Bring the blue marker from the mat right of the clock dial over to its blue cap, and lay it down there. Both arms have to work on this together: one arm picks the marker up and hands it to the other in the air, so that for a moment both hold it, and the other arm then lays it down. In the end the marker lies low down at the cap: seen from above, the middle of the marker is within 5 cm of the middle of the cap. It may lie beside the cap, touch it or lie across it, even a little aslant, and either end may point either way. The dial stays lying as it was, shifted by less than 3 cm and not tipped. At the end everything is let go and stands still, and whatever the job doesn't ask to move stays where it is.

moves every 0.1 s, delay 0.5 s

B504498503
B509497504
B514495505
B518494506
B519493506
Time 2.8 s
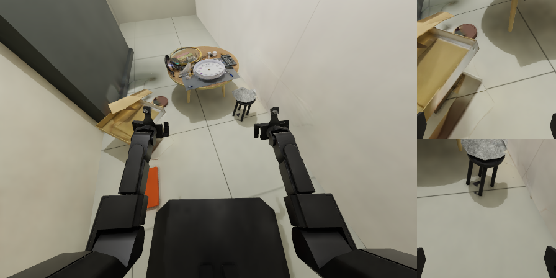C560 R569633348506556582599485503099e579607231 L434629348488554584599515504099e432606230

B519493506
B519493506
B519493506
B519493506
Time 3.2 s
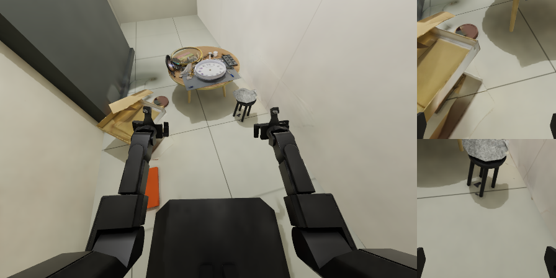C560 R569633348506556582599485503099e579607231 L434629348488554584599515504099e432606230

B519493506
B519493506
B519493506
B519493506
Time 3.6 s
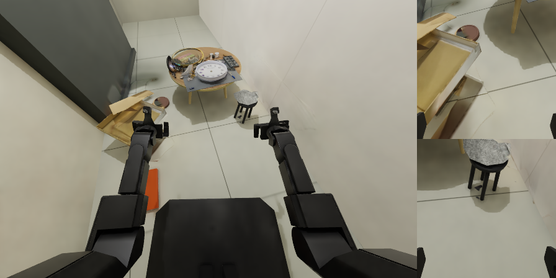C560 R569633348506556582599485503099e579607231 L434629348488554584599515504099e432606230

B519493506
B519493506
B519493505
B519493506
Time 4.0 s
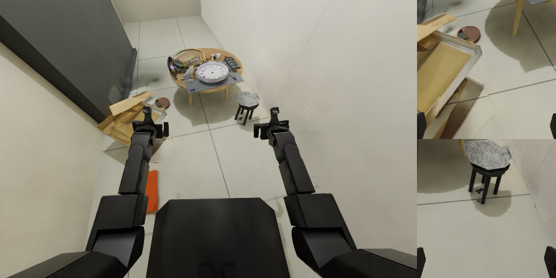C560 R569633348506556582599485503099e579607231 L434629348488554584599515504099e432606230

B519493506
B520493506
B520493506
B520493506
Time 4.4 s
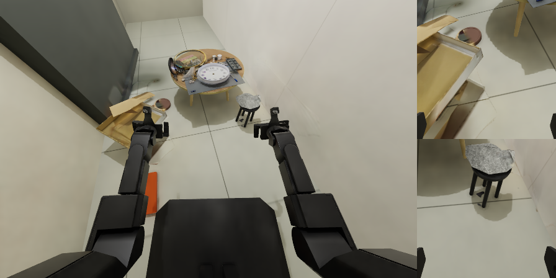C560 R569633348506556582599485503099e579607231 L434629348488554584599515504099e432606230

B519493506
B519493505
B519493506
B519493506
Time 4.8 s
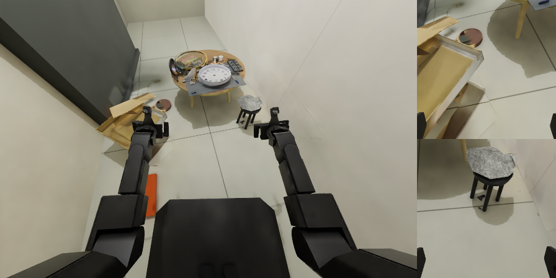C560 R569633348506556582599485503099e579607231 L434629348488554584599515504099e432606230

B519493506
B519492506
B519492506
B519492505
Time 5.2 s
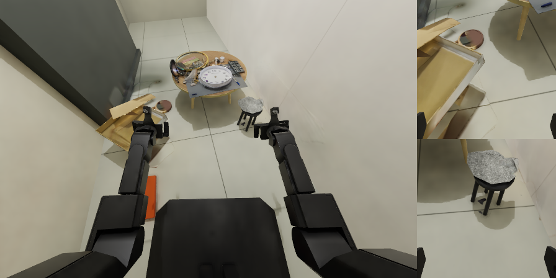C560 R569633348506556582599485503099e579607231 L434629348488554584599515504099e432606230

B519493505
B519493506
B519493506
B519493506
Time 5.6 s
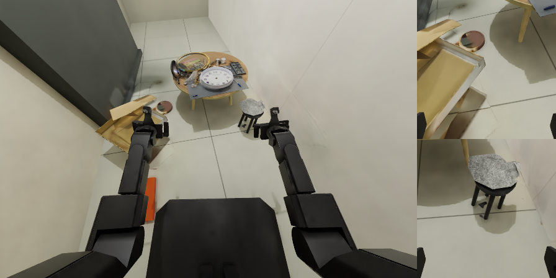C560 R569633348506556582599485503099e579607231 L434629348488554584599515504099e432606230

B519493506
B519493506
B519493506
B519493506
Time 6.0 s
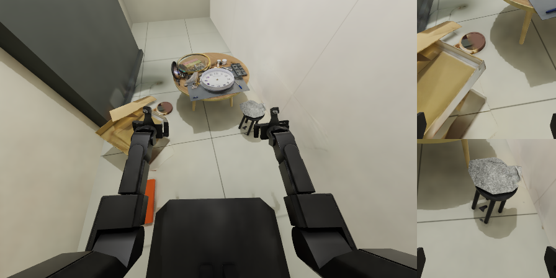C560 R569633348506556582599485503099e579607231 L434629348488554584599515504099e432606230

B519493506
B519493506
B519493506
B519493506
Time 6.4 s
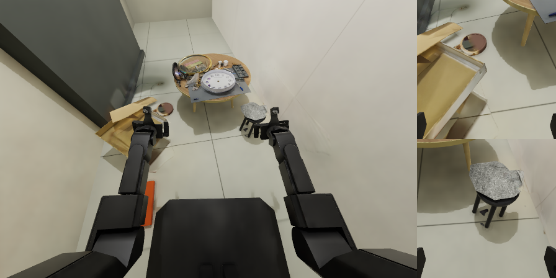C560 R569633348506556582599485503099e579607231 L434629348488554584599515504099e432606230

B519493506
B519493506
B519493506
B519493506
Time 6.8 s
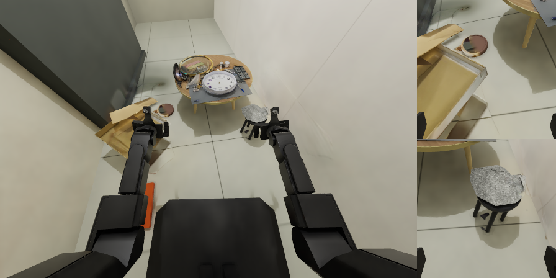C560 R569633348506556582599485503099e579607231 L434629348488554584599515504099e432606230

B519493506
B519493505
B519492505
B519492506
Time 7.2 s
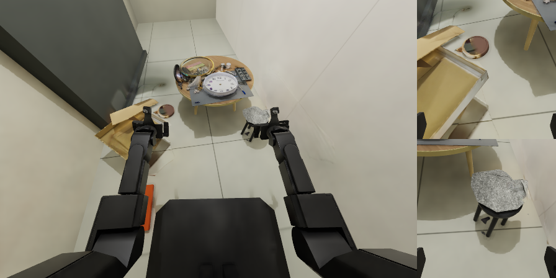C560 R569633348506556582599485503099e579607231 L434629348488554584599515504099e432606230

B519492506
B519493506
B519493506
B519493506
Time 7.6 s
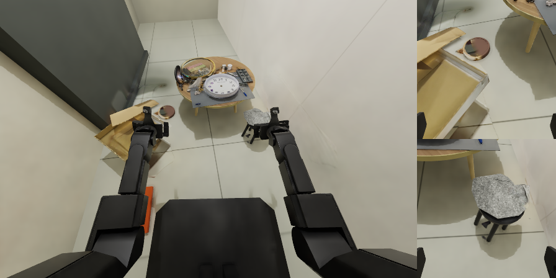C560 R569633348506556582599485503099e579607231 L434629348488554584599515504099e432606230

B519493506
B519493506
B519493506
B519493506
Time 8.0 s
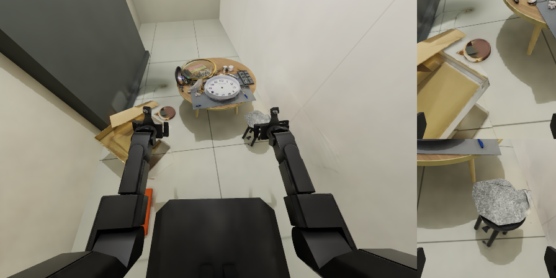C560 R569633348506556582599485503099e579607231 L434629348488554584599515504099e432606230

B519493506
B519493505
B519493505
B519493506
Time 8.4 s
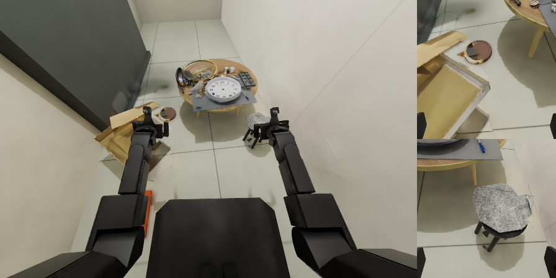C560 R569633348506556582599485503099e579607231 L434629348488554584599515504099e432606230

B519493506
B519492506
B519492506
B519492506
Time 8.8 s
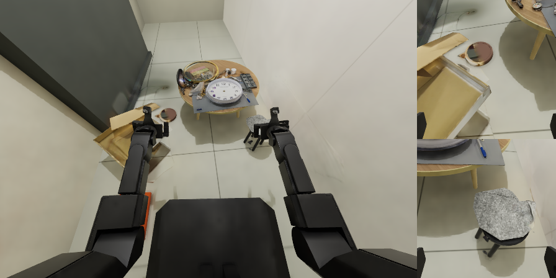C560 R569633348506556582599485503099e579607231 L434629348488554584599515504099e432606230

B519493506
B519493506
B519493506
B519493506
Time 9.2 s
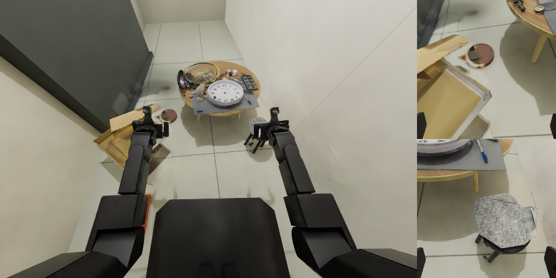C560 R569633348506556582599485503099e579607231 L434629348488554584599515504099e432606230

B519493505
B519493506
B519493506
B519493506
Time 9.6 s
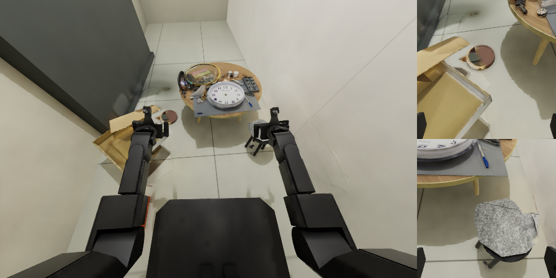C560 R569633348506556582599485503099e579607231 L434629348488554584599515504099e432606230

B519493506
B519493506
B519493506
B519492505
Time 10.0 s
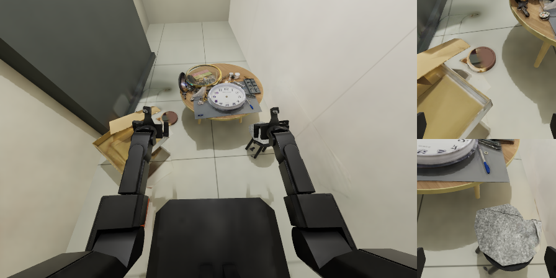C560 R569633348506556582599485503099e579607231 L434629348488554584599515504099e432606230

B519492506
B519492506
B519493506
B519493506
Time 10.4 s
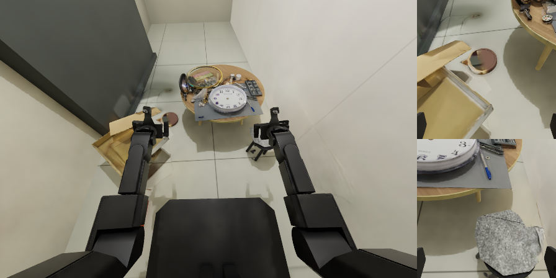C560 R569633348506556582599485503099e579607231 L434629348488554584599515504099e432606230

B519493506
B519493506
B519493506
B519493506
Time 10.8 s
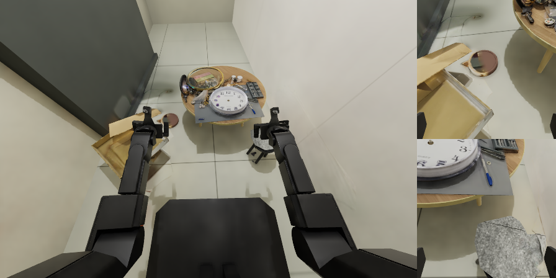C560 R569633348506556582599485503099e579607231 L434629348488554584599515504099e432606230

B519493505
B519493505
B519492506
B519492506
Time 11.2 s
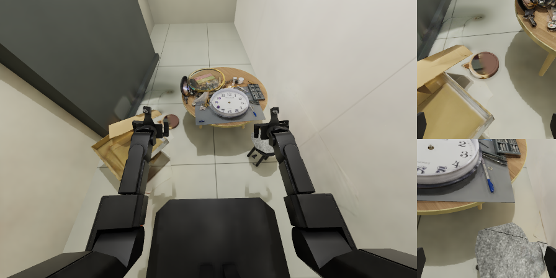C560 R569633348506556582599485503099e579607231 L434629348488554584599515504099e432606230

B519492506
B519493506
B519493506
B519493506
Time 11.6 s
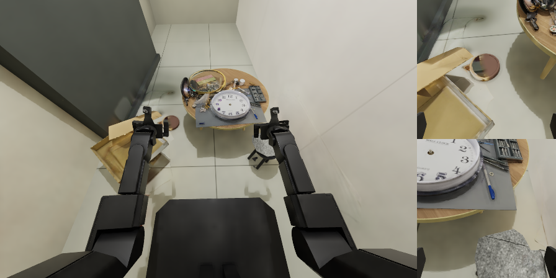C560 R569633348506556582599485503099e579607231 L434629348488554584599515504099e432606230

B519493506
B519493506
B519493506
B519493506
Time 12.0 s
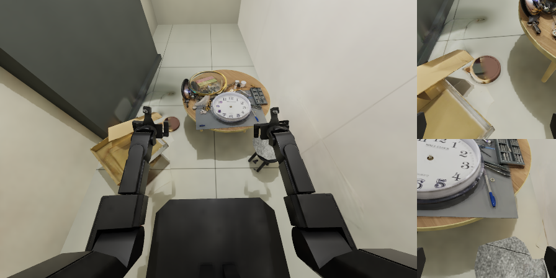C560 R569633348506556582599485503099e579607231 L434629348488554584599515504099e432606230

B519493506
B519492505
B519492506
B519492506
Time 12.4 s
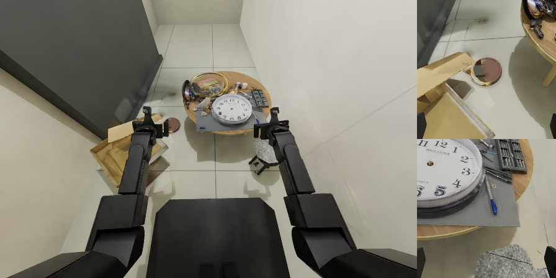C560 R569633348506556582599485503099e579607231 L434629348488554584599515504099e432606230

B519493506
B519493506
B519493506
B519493505
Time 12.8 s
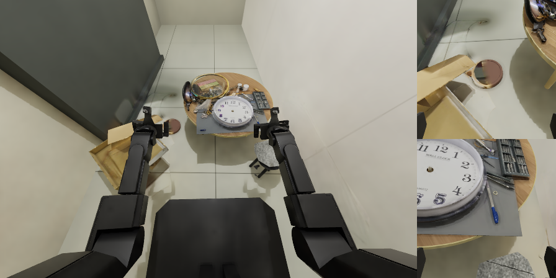C560 R569633348506556582599485503099e579607231 L434629348488554584599515504099e432606230

B519493506
B519493506
B519493506
B519493506
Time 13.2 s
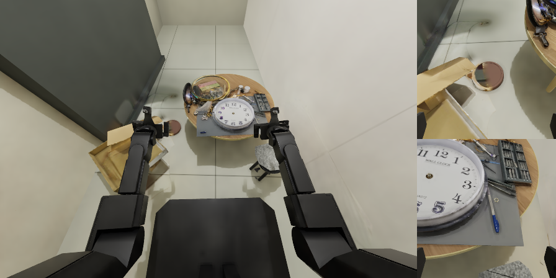C560 R569633348506556582599485503099e579607231 L434629348488554584599515504099e432606230

B519492505
B519492506
B519492506
B519493506
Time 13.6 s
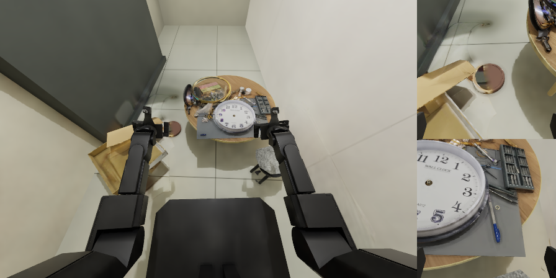C560 R569633348506556582599485503099e579607231 L434629348488554584599515504099e432606230

B519493506
B519493506
B519493506
B519493506
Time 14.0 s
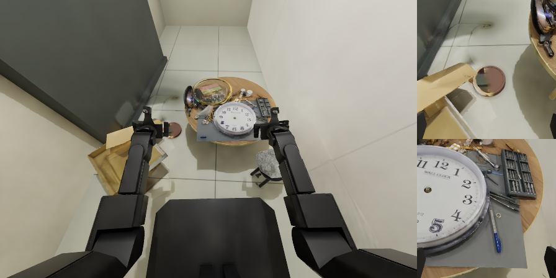C560 R569633348506556582599485503099e579607231 L434629348488554584599515504099e432606230

B519493506
B518493506
B518493506
B518493505
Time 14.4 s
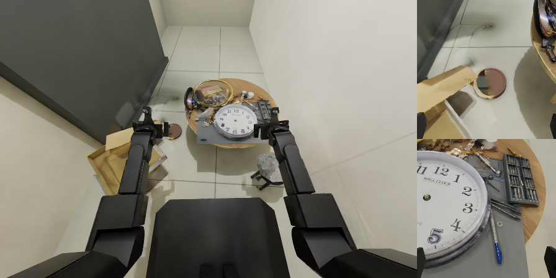C560 R569633348506556582599485503099e579607231 L434629348488554584599515504099e432606230

B519493505
B519493506
B514494504
B510496503
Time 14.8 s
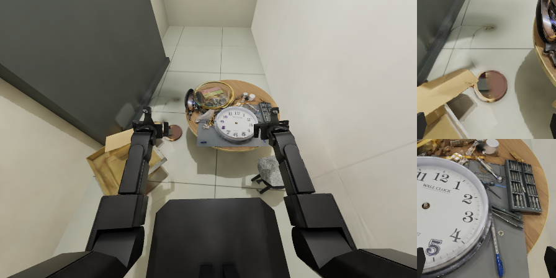C560 R569633348506556582599485503099e579607231 L434629348488554584599515504099e432606230

B505497502
hold
hold
hold
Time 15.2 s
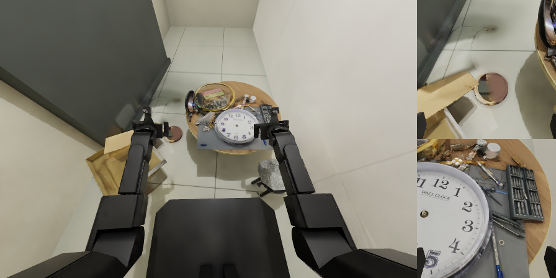C560 R569633348506556582599485503099e579607231 L434629348488554584599515504099e432606230

hold
R503504499496500501491
R506507498492499501491
R511511498488499502478
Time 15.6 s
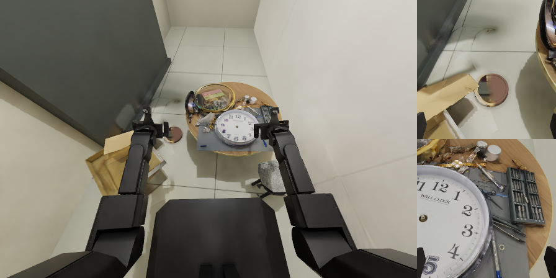C560 R569633348506556582599485503099e580607231 L434629348488554584599515504099e432606230

R518513499484499502484
R520516499483499502475
R520518499483499502484
R519522497483500502475
R518522497484500502484
R513516498489500502492
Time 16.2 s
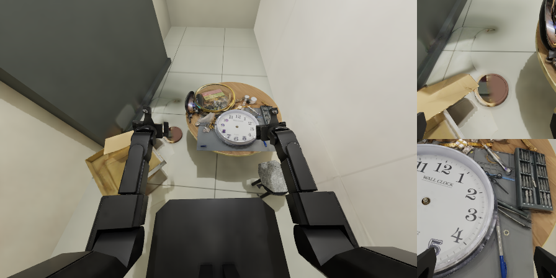C560 R570638345502568573599489508076e581606233 L434629348488554584599515504099e432606230

R512513499492500501495
R509513498492500501495
R510512499492500501500
R508509500493500501500
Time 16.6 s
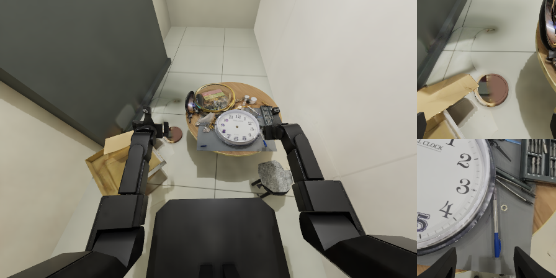C560 R575645344498584554599494512042e586604239 L434629348488554584599515504099e432606230

R507505501496500500500
R506505500497500501500
R506507499496500501500
R507508499495500500500
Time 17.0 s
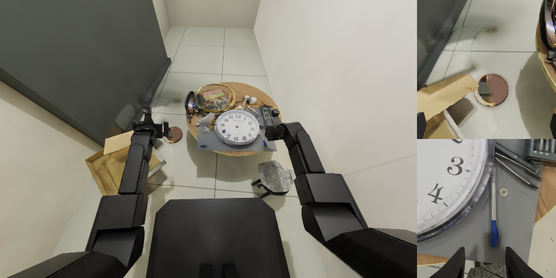C560 R578650343497590543599497514033e588602243 L434629348488554584599515504099e432606230

R506507500495500501500
R504504501497500501500
R504502501
R503500501
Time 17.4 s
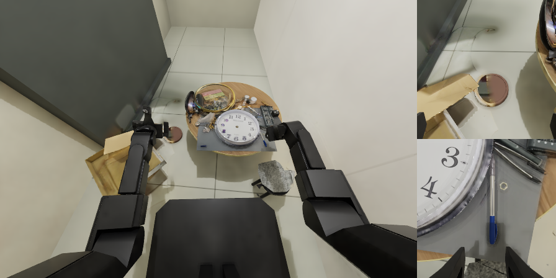C560 R580653342496593537599499515033e589601246 L434629348488554584599515504099e432606230

R503500501
R503500501
R502500501
hold
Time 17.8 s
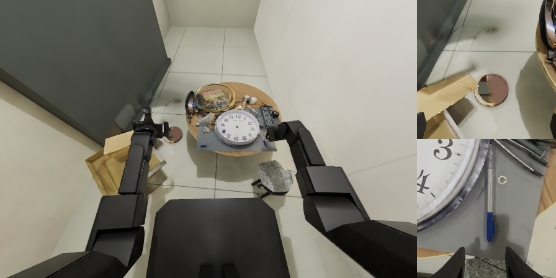C560 R581655342495594533599500515033e590600248 L434629348488554584599515504099e432606230

hold
hold
hold
R501511502502500500500
R501523504504500501500
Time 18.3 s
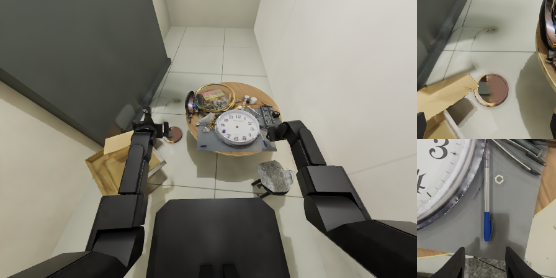C560 R582655342495594533599500515033e590600249 L434629348488554584599515504099e432606230

R502532503502501500500
R502532502501501499500
R499527503
R498522503
R497518503
R495515502
R493513501
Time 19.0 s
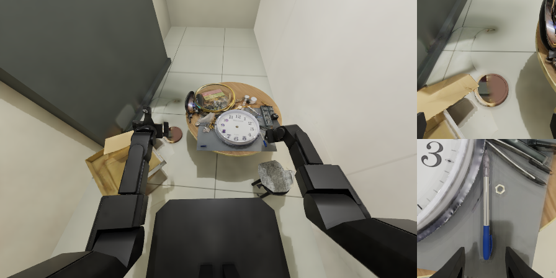C560 R582663345494592539599501514033e590599250 L434629348488554584599515504099e432606230

R493512500
R493511501
R493510502
R493507501
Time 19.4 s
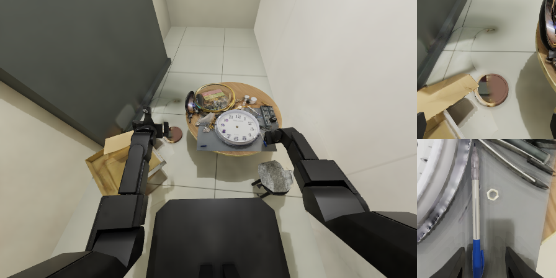C560 R584669347495592539599500513033e590598255 L434629348488554584599515504099e432606230

R492506500
R493507500
R493505500
R493503500
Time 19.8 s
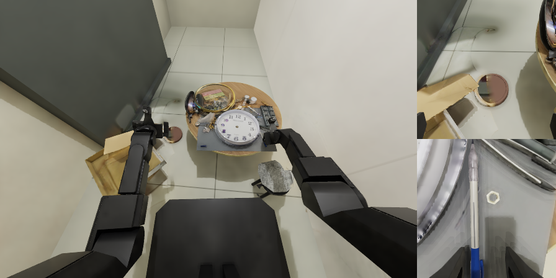C560 R584673348495592539599500513033e589597258 L434629348488554584599515504099e432606230

R493502500
R493502500
R493502500
R493501501
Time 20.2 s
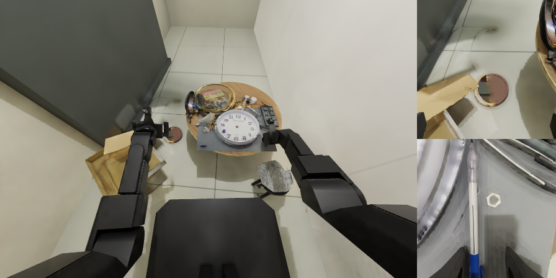C560 R584675348495592539599500513033e589596259 L434629348488554584599515504099e432606230

R494501501
R497501500
hold
hold
R500501499501500500467
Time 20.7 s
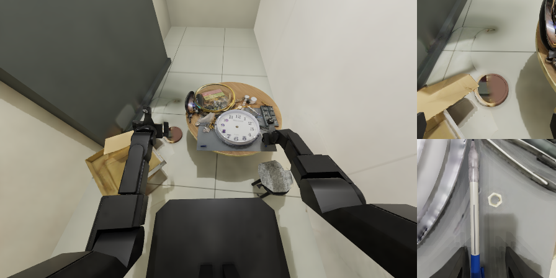C560 R583675348495592538599500513033e589596260 L434629348488554584599515504099e432606230

R499500500501500500467
R500501499500500500482
R500500500500500500491
R500500499500500500491
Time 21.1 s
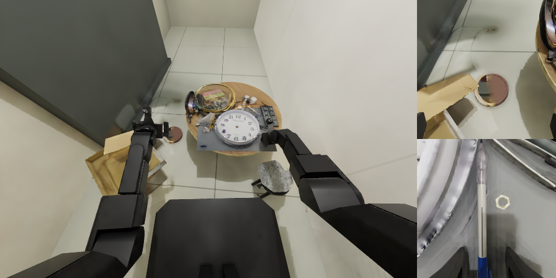C560 R582675349495592538599500514033e588596260 L434629348488554584599515504099e432606230

R500500500500500500491
R503499497
R505498494
R507495493 L514501494499502497500
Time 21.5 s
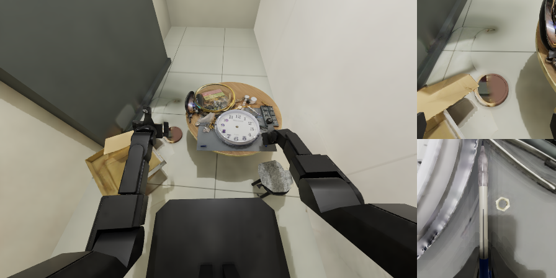C560 R582675349495592539599500514009e588596260 L434629348488554584599515504099e432606230

R507493494 L527501487499503494500
R508488498502500502491 L538501482499504492488
R509485499503500504491 L543505479497505490488
R513485499503501503491 L541503481498506490494
R512490499 L523500489500503495500
R507489498502500506491 L524502488499503495492
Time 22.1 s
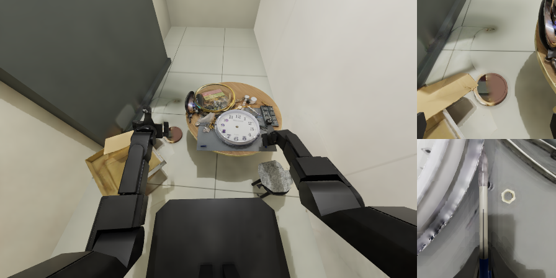C560 R581675347495592538599500515009e588597258 L435629347489554583599514504099e433606230

R504485498503498511491 L532503486498504492492
R511483497504498510491 L541503482497506490495
R511482497505498511491 L542504482497506489492
R505481496505498512491 L539502483498505489492
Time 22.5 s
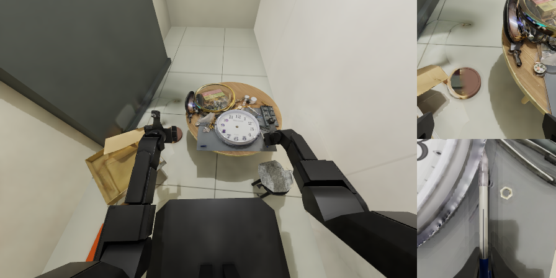C560 R582671346491591540599503517009e590598254 L449629341501556583600502498086e438608224

R504483496504499510491 L534503485498505491495
R500481496504498511491 L536504485497506490491
R496478496505497513491 L536504485497506489491
R501482498504498510491 L530503488498505491495e501500495
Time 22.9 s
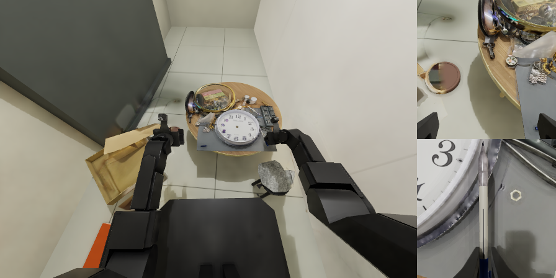C560 R580666345475587542596517522009e593598252 L461630337511558581599491492077e443609221

R495483496504498511491 L532504487497505490492e499500497
R486479494505497515491 L534505488497507489492
R491488494503498510491 L519507490497505494495
R487490494503498509491 L517509492497504494491
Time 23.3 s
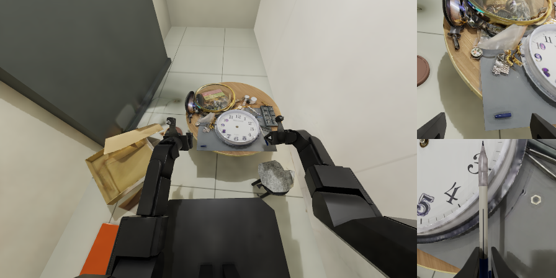C560 R577659344458579544590532528009e595598249 L474631332525557578596477486064e447610218

R475486493504497512491 L522510491496505491491
R475489493504498511491 L522512492495505492495e497500502
R472491492503498511491 L521511493496504492492e495500505
R471489493504498512491 L518510495497505493492
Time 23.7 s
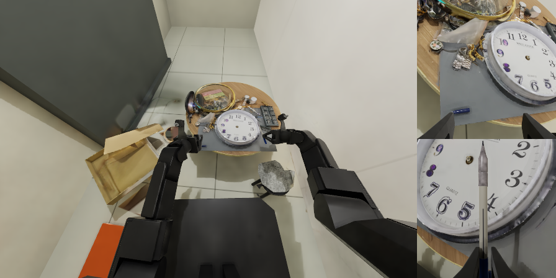C560 R572652342443568546582545535009e595598247 L486630329539554575591463479053e448610217

R467488493505497512491 L513512497496505493500
R464492491503497511491 L511511500496504494500
R465494491503498510491 L510508503497504494500
R464493491504498510491 L512507502498504493500
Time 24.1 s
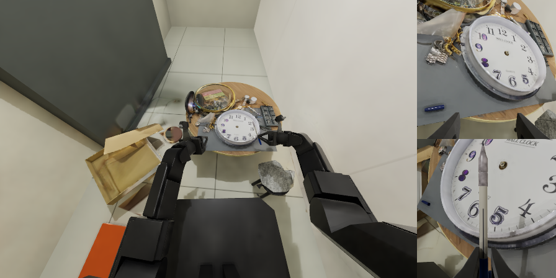C560 R562648339432558545573555540009e592600244 L494630326550550571584452475042e449610218

R478496494502498506491 L506508502498502497500e492499509
R477497494501498506491 L505508501497502497500e491499509
R473496494502499507491 L505506502498504497500
R463498491503498509491 L505507504498503496500
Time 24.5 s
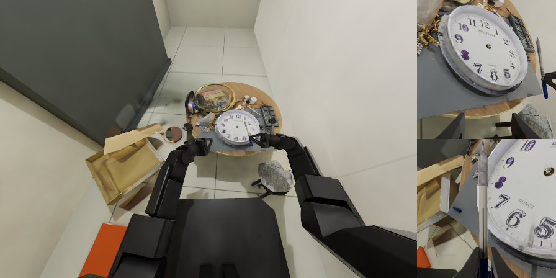C560 R551646336423546544564562545009e587603242 L499632325558547567578443472036e448610219

R473500490501498506491 L503507503499502498500
R481504492499498504492 L502508502498502498500
R482503493501499504491 L503506502498502497500
R480505493500499504491 L502506503499502498500
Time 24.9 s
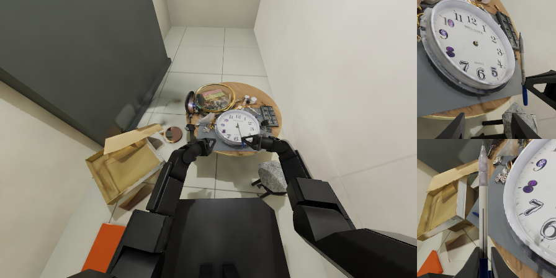C560 R539644333418537544556566550009e581605241 L504633325565542563571436470036e446609222

R478505491499498504491 L501506503499502498500e492499509
R486505493 L500506502e492499508
R492506494499499501492 L498507502
R492505495500500501491 L500505502499501500500
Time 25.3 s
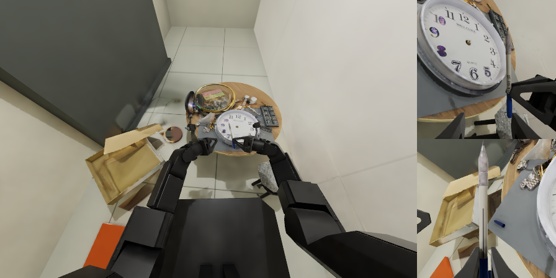C560 R528642331414528543549569553009e576607240 L506633326569539560566432469036e446609224

R491505495499499502491 L500505502
R491504494 L500504502499501499500
R493503496499500502492 L500504502
R493501497 L499505502
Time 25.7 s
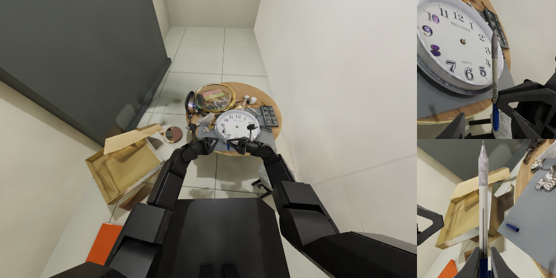C560 R521643329412524542545571555009e573607240 L507634326572537559563430467036e445609226

R492503496500499502491 L499505502499501500500
R495504496 L499503501
R499505497 L499502501
R500502499
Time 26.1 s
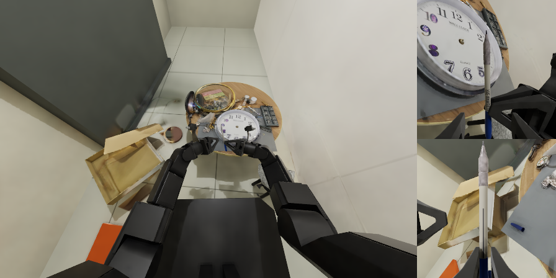C560 R518643328412522541543571555009e572607240 L507634327573537558562429467036e444609226

hold
hold
hold
hold
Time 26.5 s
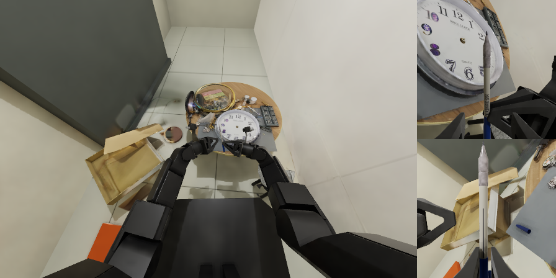C560 R516644327411520541542572556009e571608240 L507635327573537557562429467036e444609228

L508504506
L514507511
L516507512
L517505509
L515506506
L513505505
L511504504
L512502503e501499509
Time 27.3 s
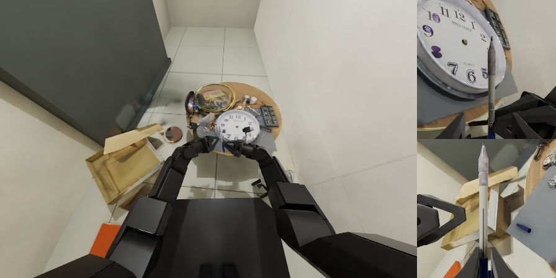C560 R516644327411520541542572555009e571608240 L508637330573537558562429467036e444609231

L510502502e499499508
L508502502
L503504504
L502504503
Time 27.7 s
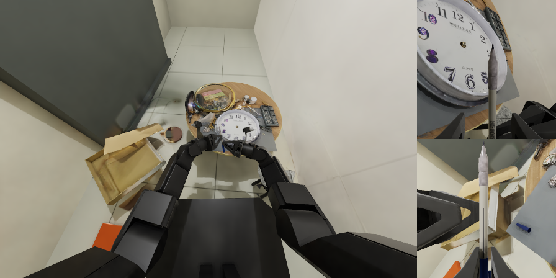C560 R516644327411520541542572555009e571608240 L512639333573537557562428468036e447608235

L504502502
L503501500499500500463
L502500500500500500463
L502499500500500500478e498499502
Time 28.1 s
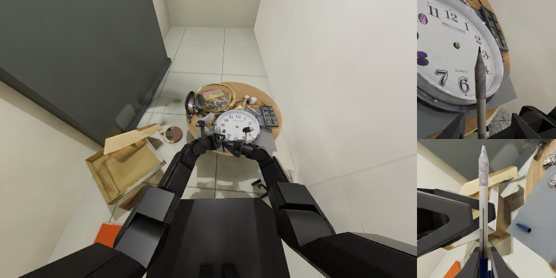C560 R516644327411520541542572555009e571608240 L516639334574537557561428467036e447608238

L502499500500499500494
L503498500501500500494
L502498500500500499494
hold
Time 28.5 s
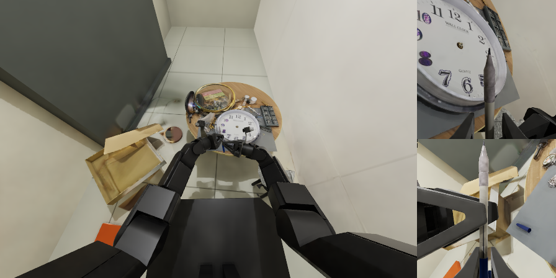C560 R516644327411520541542572555009e571608240 L516640335573537557562428467014e447608239

hold
hold
hold
R500500500500500500528
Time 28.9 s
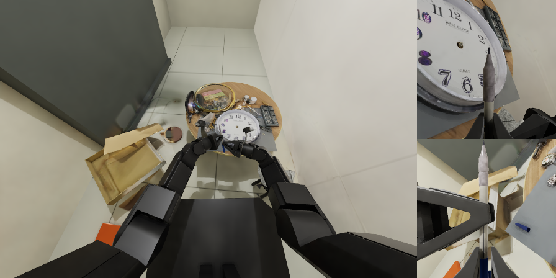C560 R516644327411520541542572555009e571608240 L516640335573537557562428468006e447608239

R500500500500500500528
R500500500500501500522
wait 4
R508499496 L495500503499499501494
R516497492 L490500506498498502494
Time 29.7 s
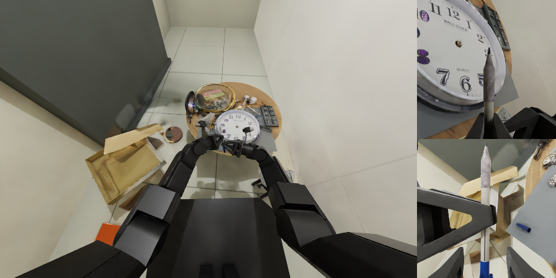C560 R516644327411520541541572555035e571608240 L516640334573537557561428468006e447608239

R524496491 L487499509494493504494
R529496491 L485498510490489507494
R532496492 L490493508490489507494
R529495492 L498492505491490505494e511501502
R528495491 L496495506491490505494e509499506
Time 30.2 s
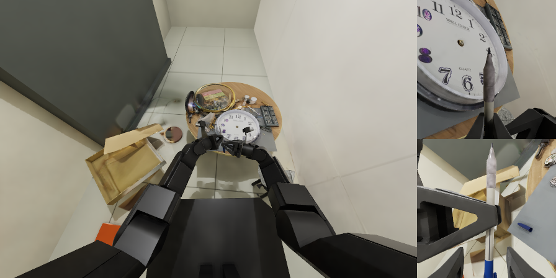C560 R516643326410520540541572556035e571608239 L516641335573539556562428470006e447608239

R529495491 L494499505490491507494
R530495491 L494497509490490507494
R529495491 L499496508490490506494
R529495491 L498498508490490506494e510495520
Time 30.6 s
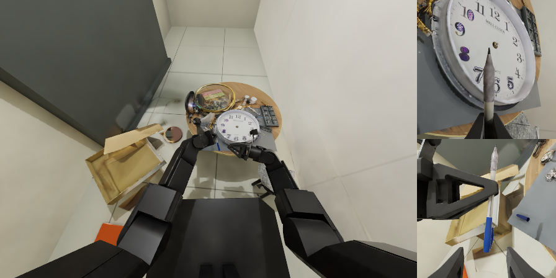C560 R524642322410519540541573555035e575608234 L508643339558556559573432492006e450608240

R528495491 L496502507490490507494e506494523
R527495491 L496506506489491508494
R525495492 L495511504488490508494
R517497496 L500514502487490507494
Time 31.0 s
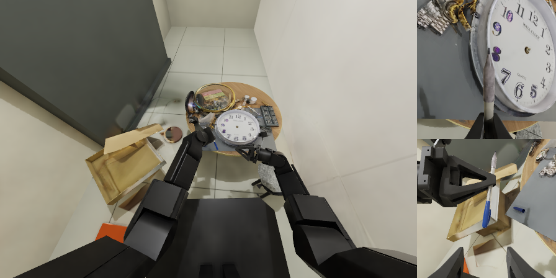C560 R533640318410519540540573555035e580607229 L503646340542572555579441516006e453607243

R510499499 L499515502486491507494e511488529
R505499501 L497515503486490508494e508485532
R506499501 L494516504487491509494
R506499501 L496518501487491509494
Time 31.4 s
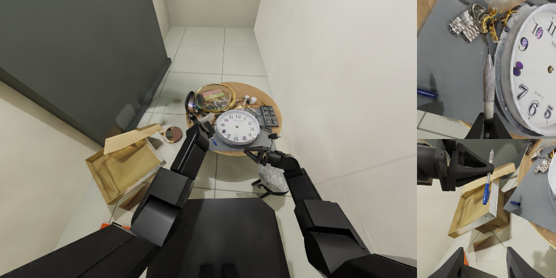C560 R541638315411519540541573555035e586605226 L499646343525583549580454538006e457605252

R506499501 L500519498487491507494
R505499501 L500515497490494505494
R504499501 L497513497492495504494
L496513497493495504494e504487518
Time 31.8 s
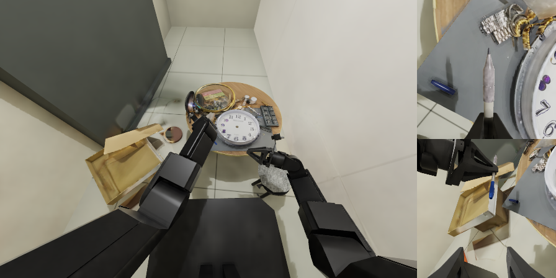C560 R543638314411520540541573555035e588605225 L496650345509593536576470558006e462600263

L499512497492495504494e505485520
Re501500500 L496505501496499505494e502489514
L499506498496498503494
Re500500500 L500507495497499502494e500496505
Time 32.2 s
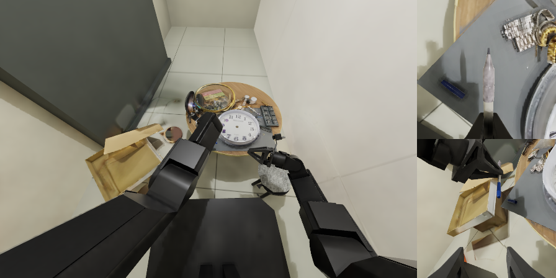C560 R544638314411520541541572555035e588605225 L495655346498597523571485569006e467594272

Re500500500 L501505495e497497505
L498504500498499503494
Re500500500 L496504501498499502494e500493508
Re500500500 L498503499e497495507
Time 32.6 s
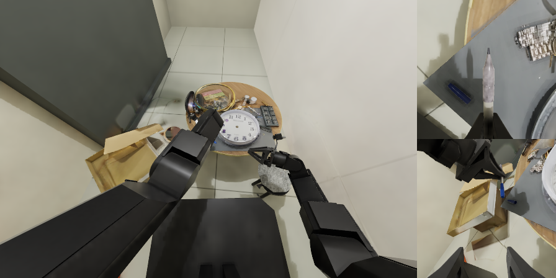C560 R544637314411520541542572555035e589605225 L494657347493598516567492574006e468589278

Re500500500 L498503498e496498503
L494506499498498504494
Re500500500 L491505501498498504494e500492509
L496504498496498501494
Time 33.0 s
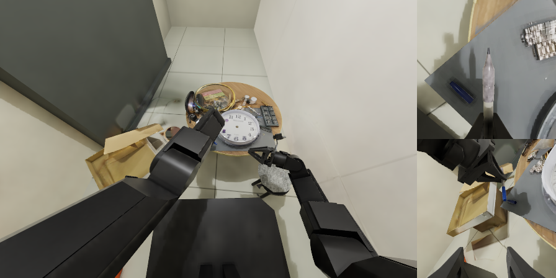C560 R545637314411520541542572555035e589604225 L495659346492599513565495575006e469587281

L498503498
L498504497
L500503497
L501502498
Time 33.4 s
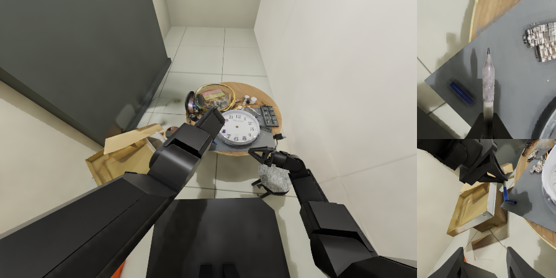C560 R545637314411520541542572555035e589604225 L495660346490599511564497577006e469585283

L502501498
L502501498
L502501499
hold
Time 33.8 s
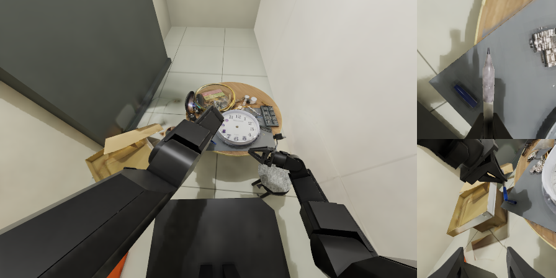C560 R545637314411520541542572555035e589604225 L493660346489599509563500577006e469583285

hold
hold
hold
Re500500500 Le499500500
L500508500
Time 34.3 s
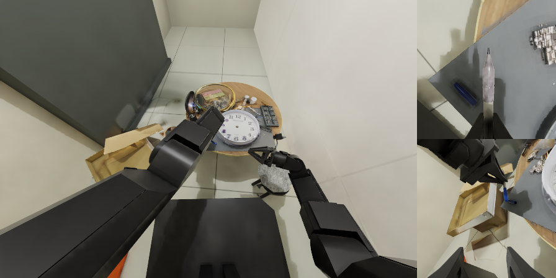C560 R545637314411520541542572555035e589604225 L494660346489599509564500577006e469583285

Re500500500 L500508500e501495504
Re500500500 L500504497e499495505
Re500500500 L498499503e497496505
L496505505
Re500500500 L495506504e500492507
Re500500500 L496504498e498494506
Re500500500 L497500501e497497504
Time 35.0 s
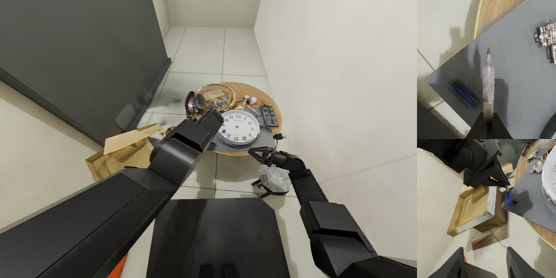C560 R545637314411520541542572555035e589604225 L495663345491599508563500577006e470582286

Re500500500 L495499504e496496504
Re500500500 L495498504e496496505
L492507504
Re500500500 L493508504e502490508
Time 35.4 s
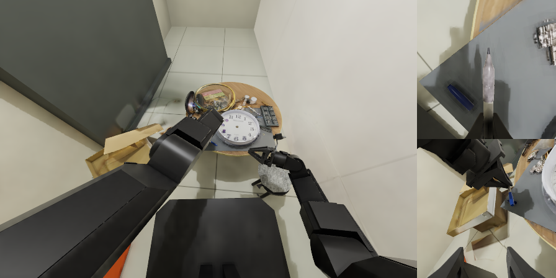C560 R545637314411520541542572555035e589604225 L495665345491599508563500577006e470580288

Re500500500 L495505497e502491507
Re500500500 L503502496e501496504
Re500500500 Le500496503
Re500500500 Le499496503
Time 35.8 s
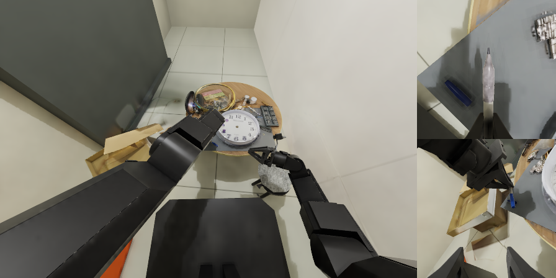C560 R545637314411520541542572555035e589604225 L496665346490599510565499576006e470579289

Re500500500 L499498503e499496504
Re500500500 L499499503e498495504
Re500500500 L497500502e498496504
L497501499
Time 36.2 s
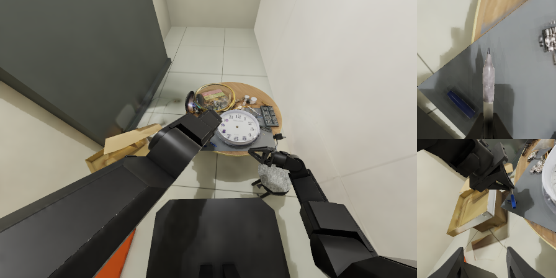C560 R545637314411520541542572555035e589604225 L495667345490599508564500577006e470576291

L497502499
L500502499
L503501498
L502500499
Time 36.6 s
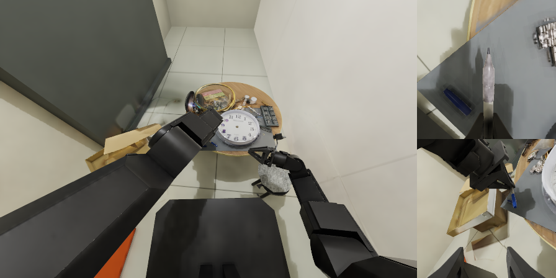C560 R545637314411520541542572555035e589604225 L495666346490599509564500577006e471575292

L502500499
hold
hold
hold
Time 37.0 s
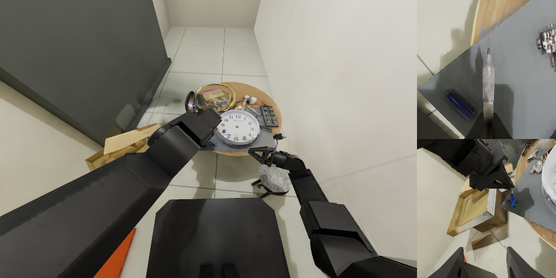C560 R545637314411520541542572555035e589604225 L494667346489599509564500577006e470574293

hold
hold
hold
hold
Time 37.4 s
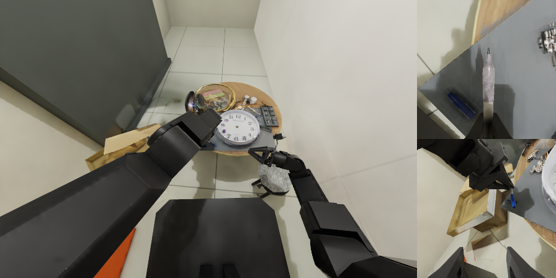C560 R545637314411520541542572555035e589604225 L494667346489599509564500577006e470574293

hold
L500502499504500498494
L499503498507500495494
L501509497508500491494
L502511498509500491494
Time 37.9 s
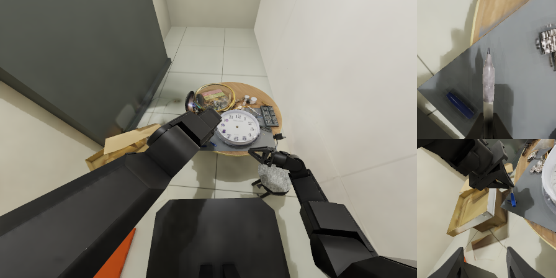C560 R545637314411520541542572555035e589604225 L494666346489599509564500577006e469575292

L506508502507500493494
L506508501503500496494
L502509501
L500508498
L502507498
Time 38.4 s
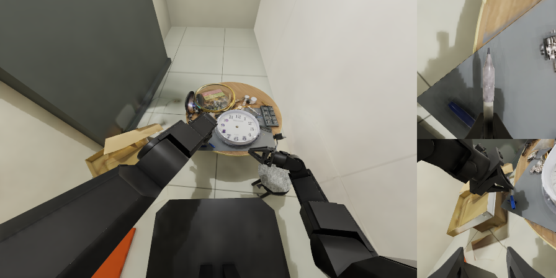C560 R545637314411520541542572555035e589604225 L492669346494598518563490577006e462582287

L507504502
L506505502
L504505502
L502505501
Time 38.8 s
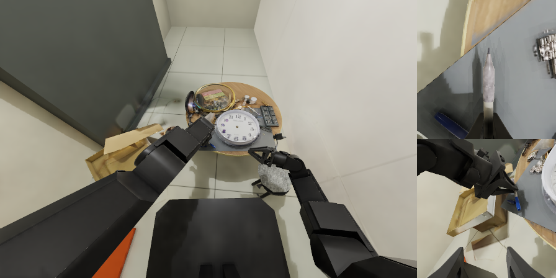C560 R545637314411520541542572555035e589604225 L493672346499597523563483575006e459585284

L503502500
L504500499
L506499500
L506499500
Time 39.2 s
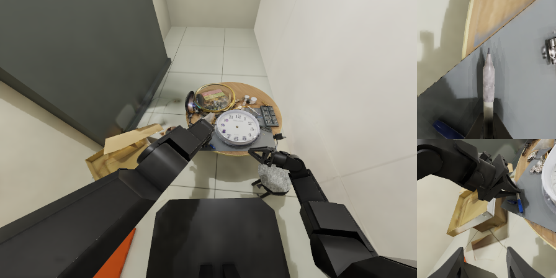C560 R545637314411520541542572555035e589604225 L493674347499597523563482575006e461584285

L506499500
L506499500
L505499500
L503499500
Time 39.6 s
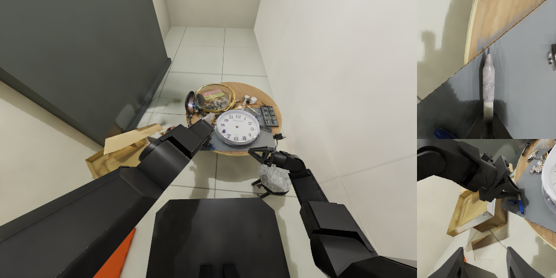C560 R545637314411520541542572555035e589604225 L492675347499597523563483576006e463583286

hold
hold
L499500501501500499514
L499500501501500499514
L499501499500500500512
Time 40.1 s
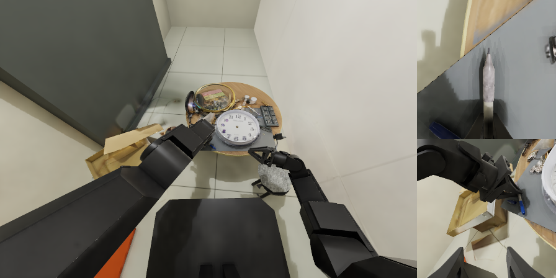C560 R545637314411520541542572555035e589604225 L494675347499597523563483576006e464583286

hold
hold
L499501499
hold
L498491499
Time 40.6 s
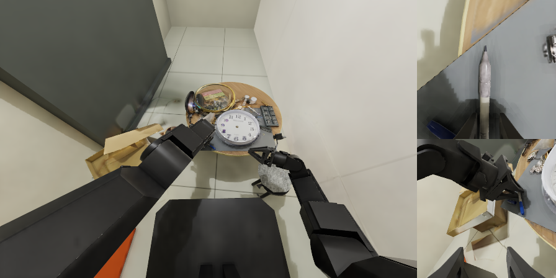C560 R545637314411520541542572555035e589604225 L494675347499597523563483576018e464583286

L498482495
L504465491503505501500
L511453486505509502500
L521447487509514502500
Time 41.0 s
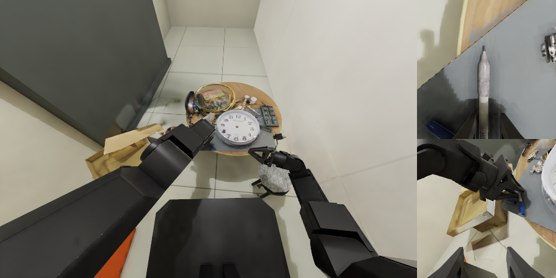C560 R545637314411520541542572555035e589604225 L494675347500597523563482576018e463583286

L525448485510516502500
L519469490507511501500
L510490495504505500500
L501502497
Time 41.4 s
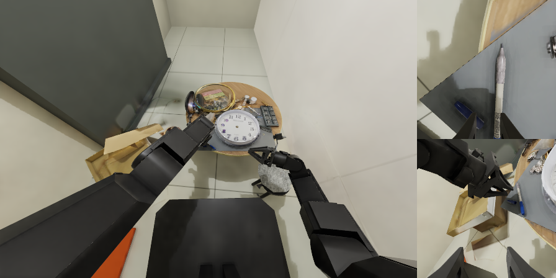C560 R545637314411520541542572555035e589604225 L491667343496598520564487576018e456587282

L499505496
L499505496
L499505496
L500504496
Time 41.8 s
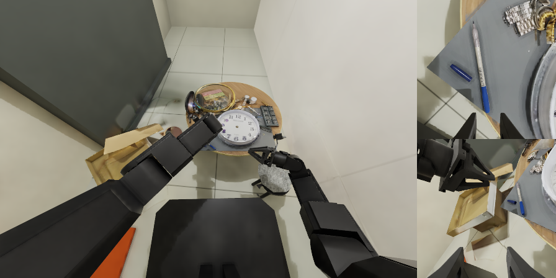C560 R545637314411520541542572555035e589604225 L498650339497595530575482564018e450590279

L500502498
hold
hold
hold
hold
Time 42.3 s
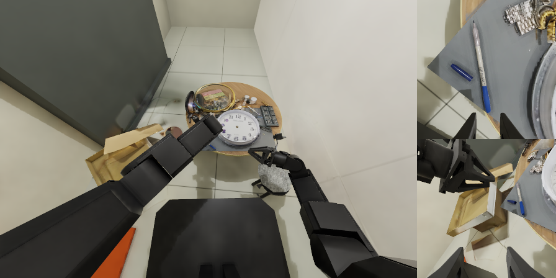C560 R545637314411520541542572555035e589604225 L498651338497595531575482564018e450590278

hold
hold
hold
hold
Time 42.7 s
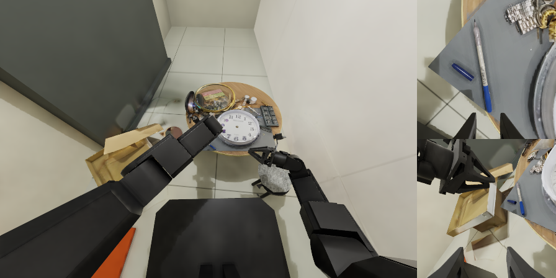C560 R545637314411520541542572555035e589604225 L498651338497595531575482564018e450590278

hold
hold
hold
hold
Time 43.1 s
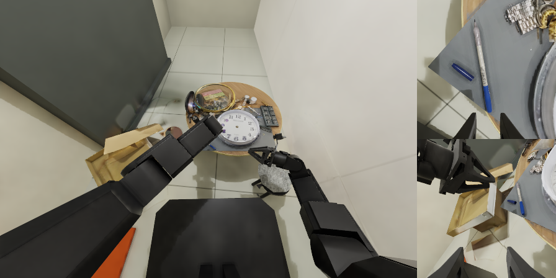C560 R545637314411520541542572555035e589604225 L498651338497595531575482564018e450590278

hold
hold
hold
hold
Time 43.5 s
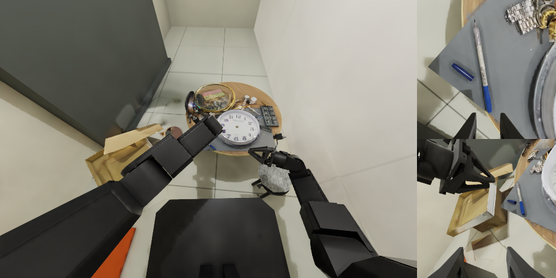C560 R545637314411520541542572555035e589604225 L498651338497595531575482564018e450590278

done
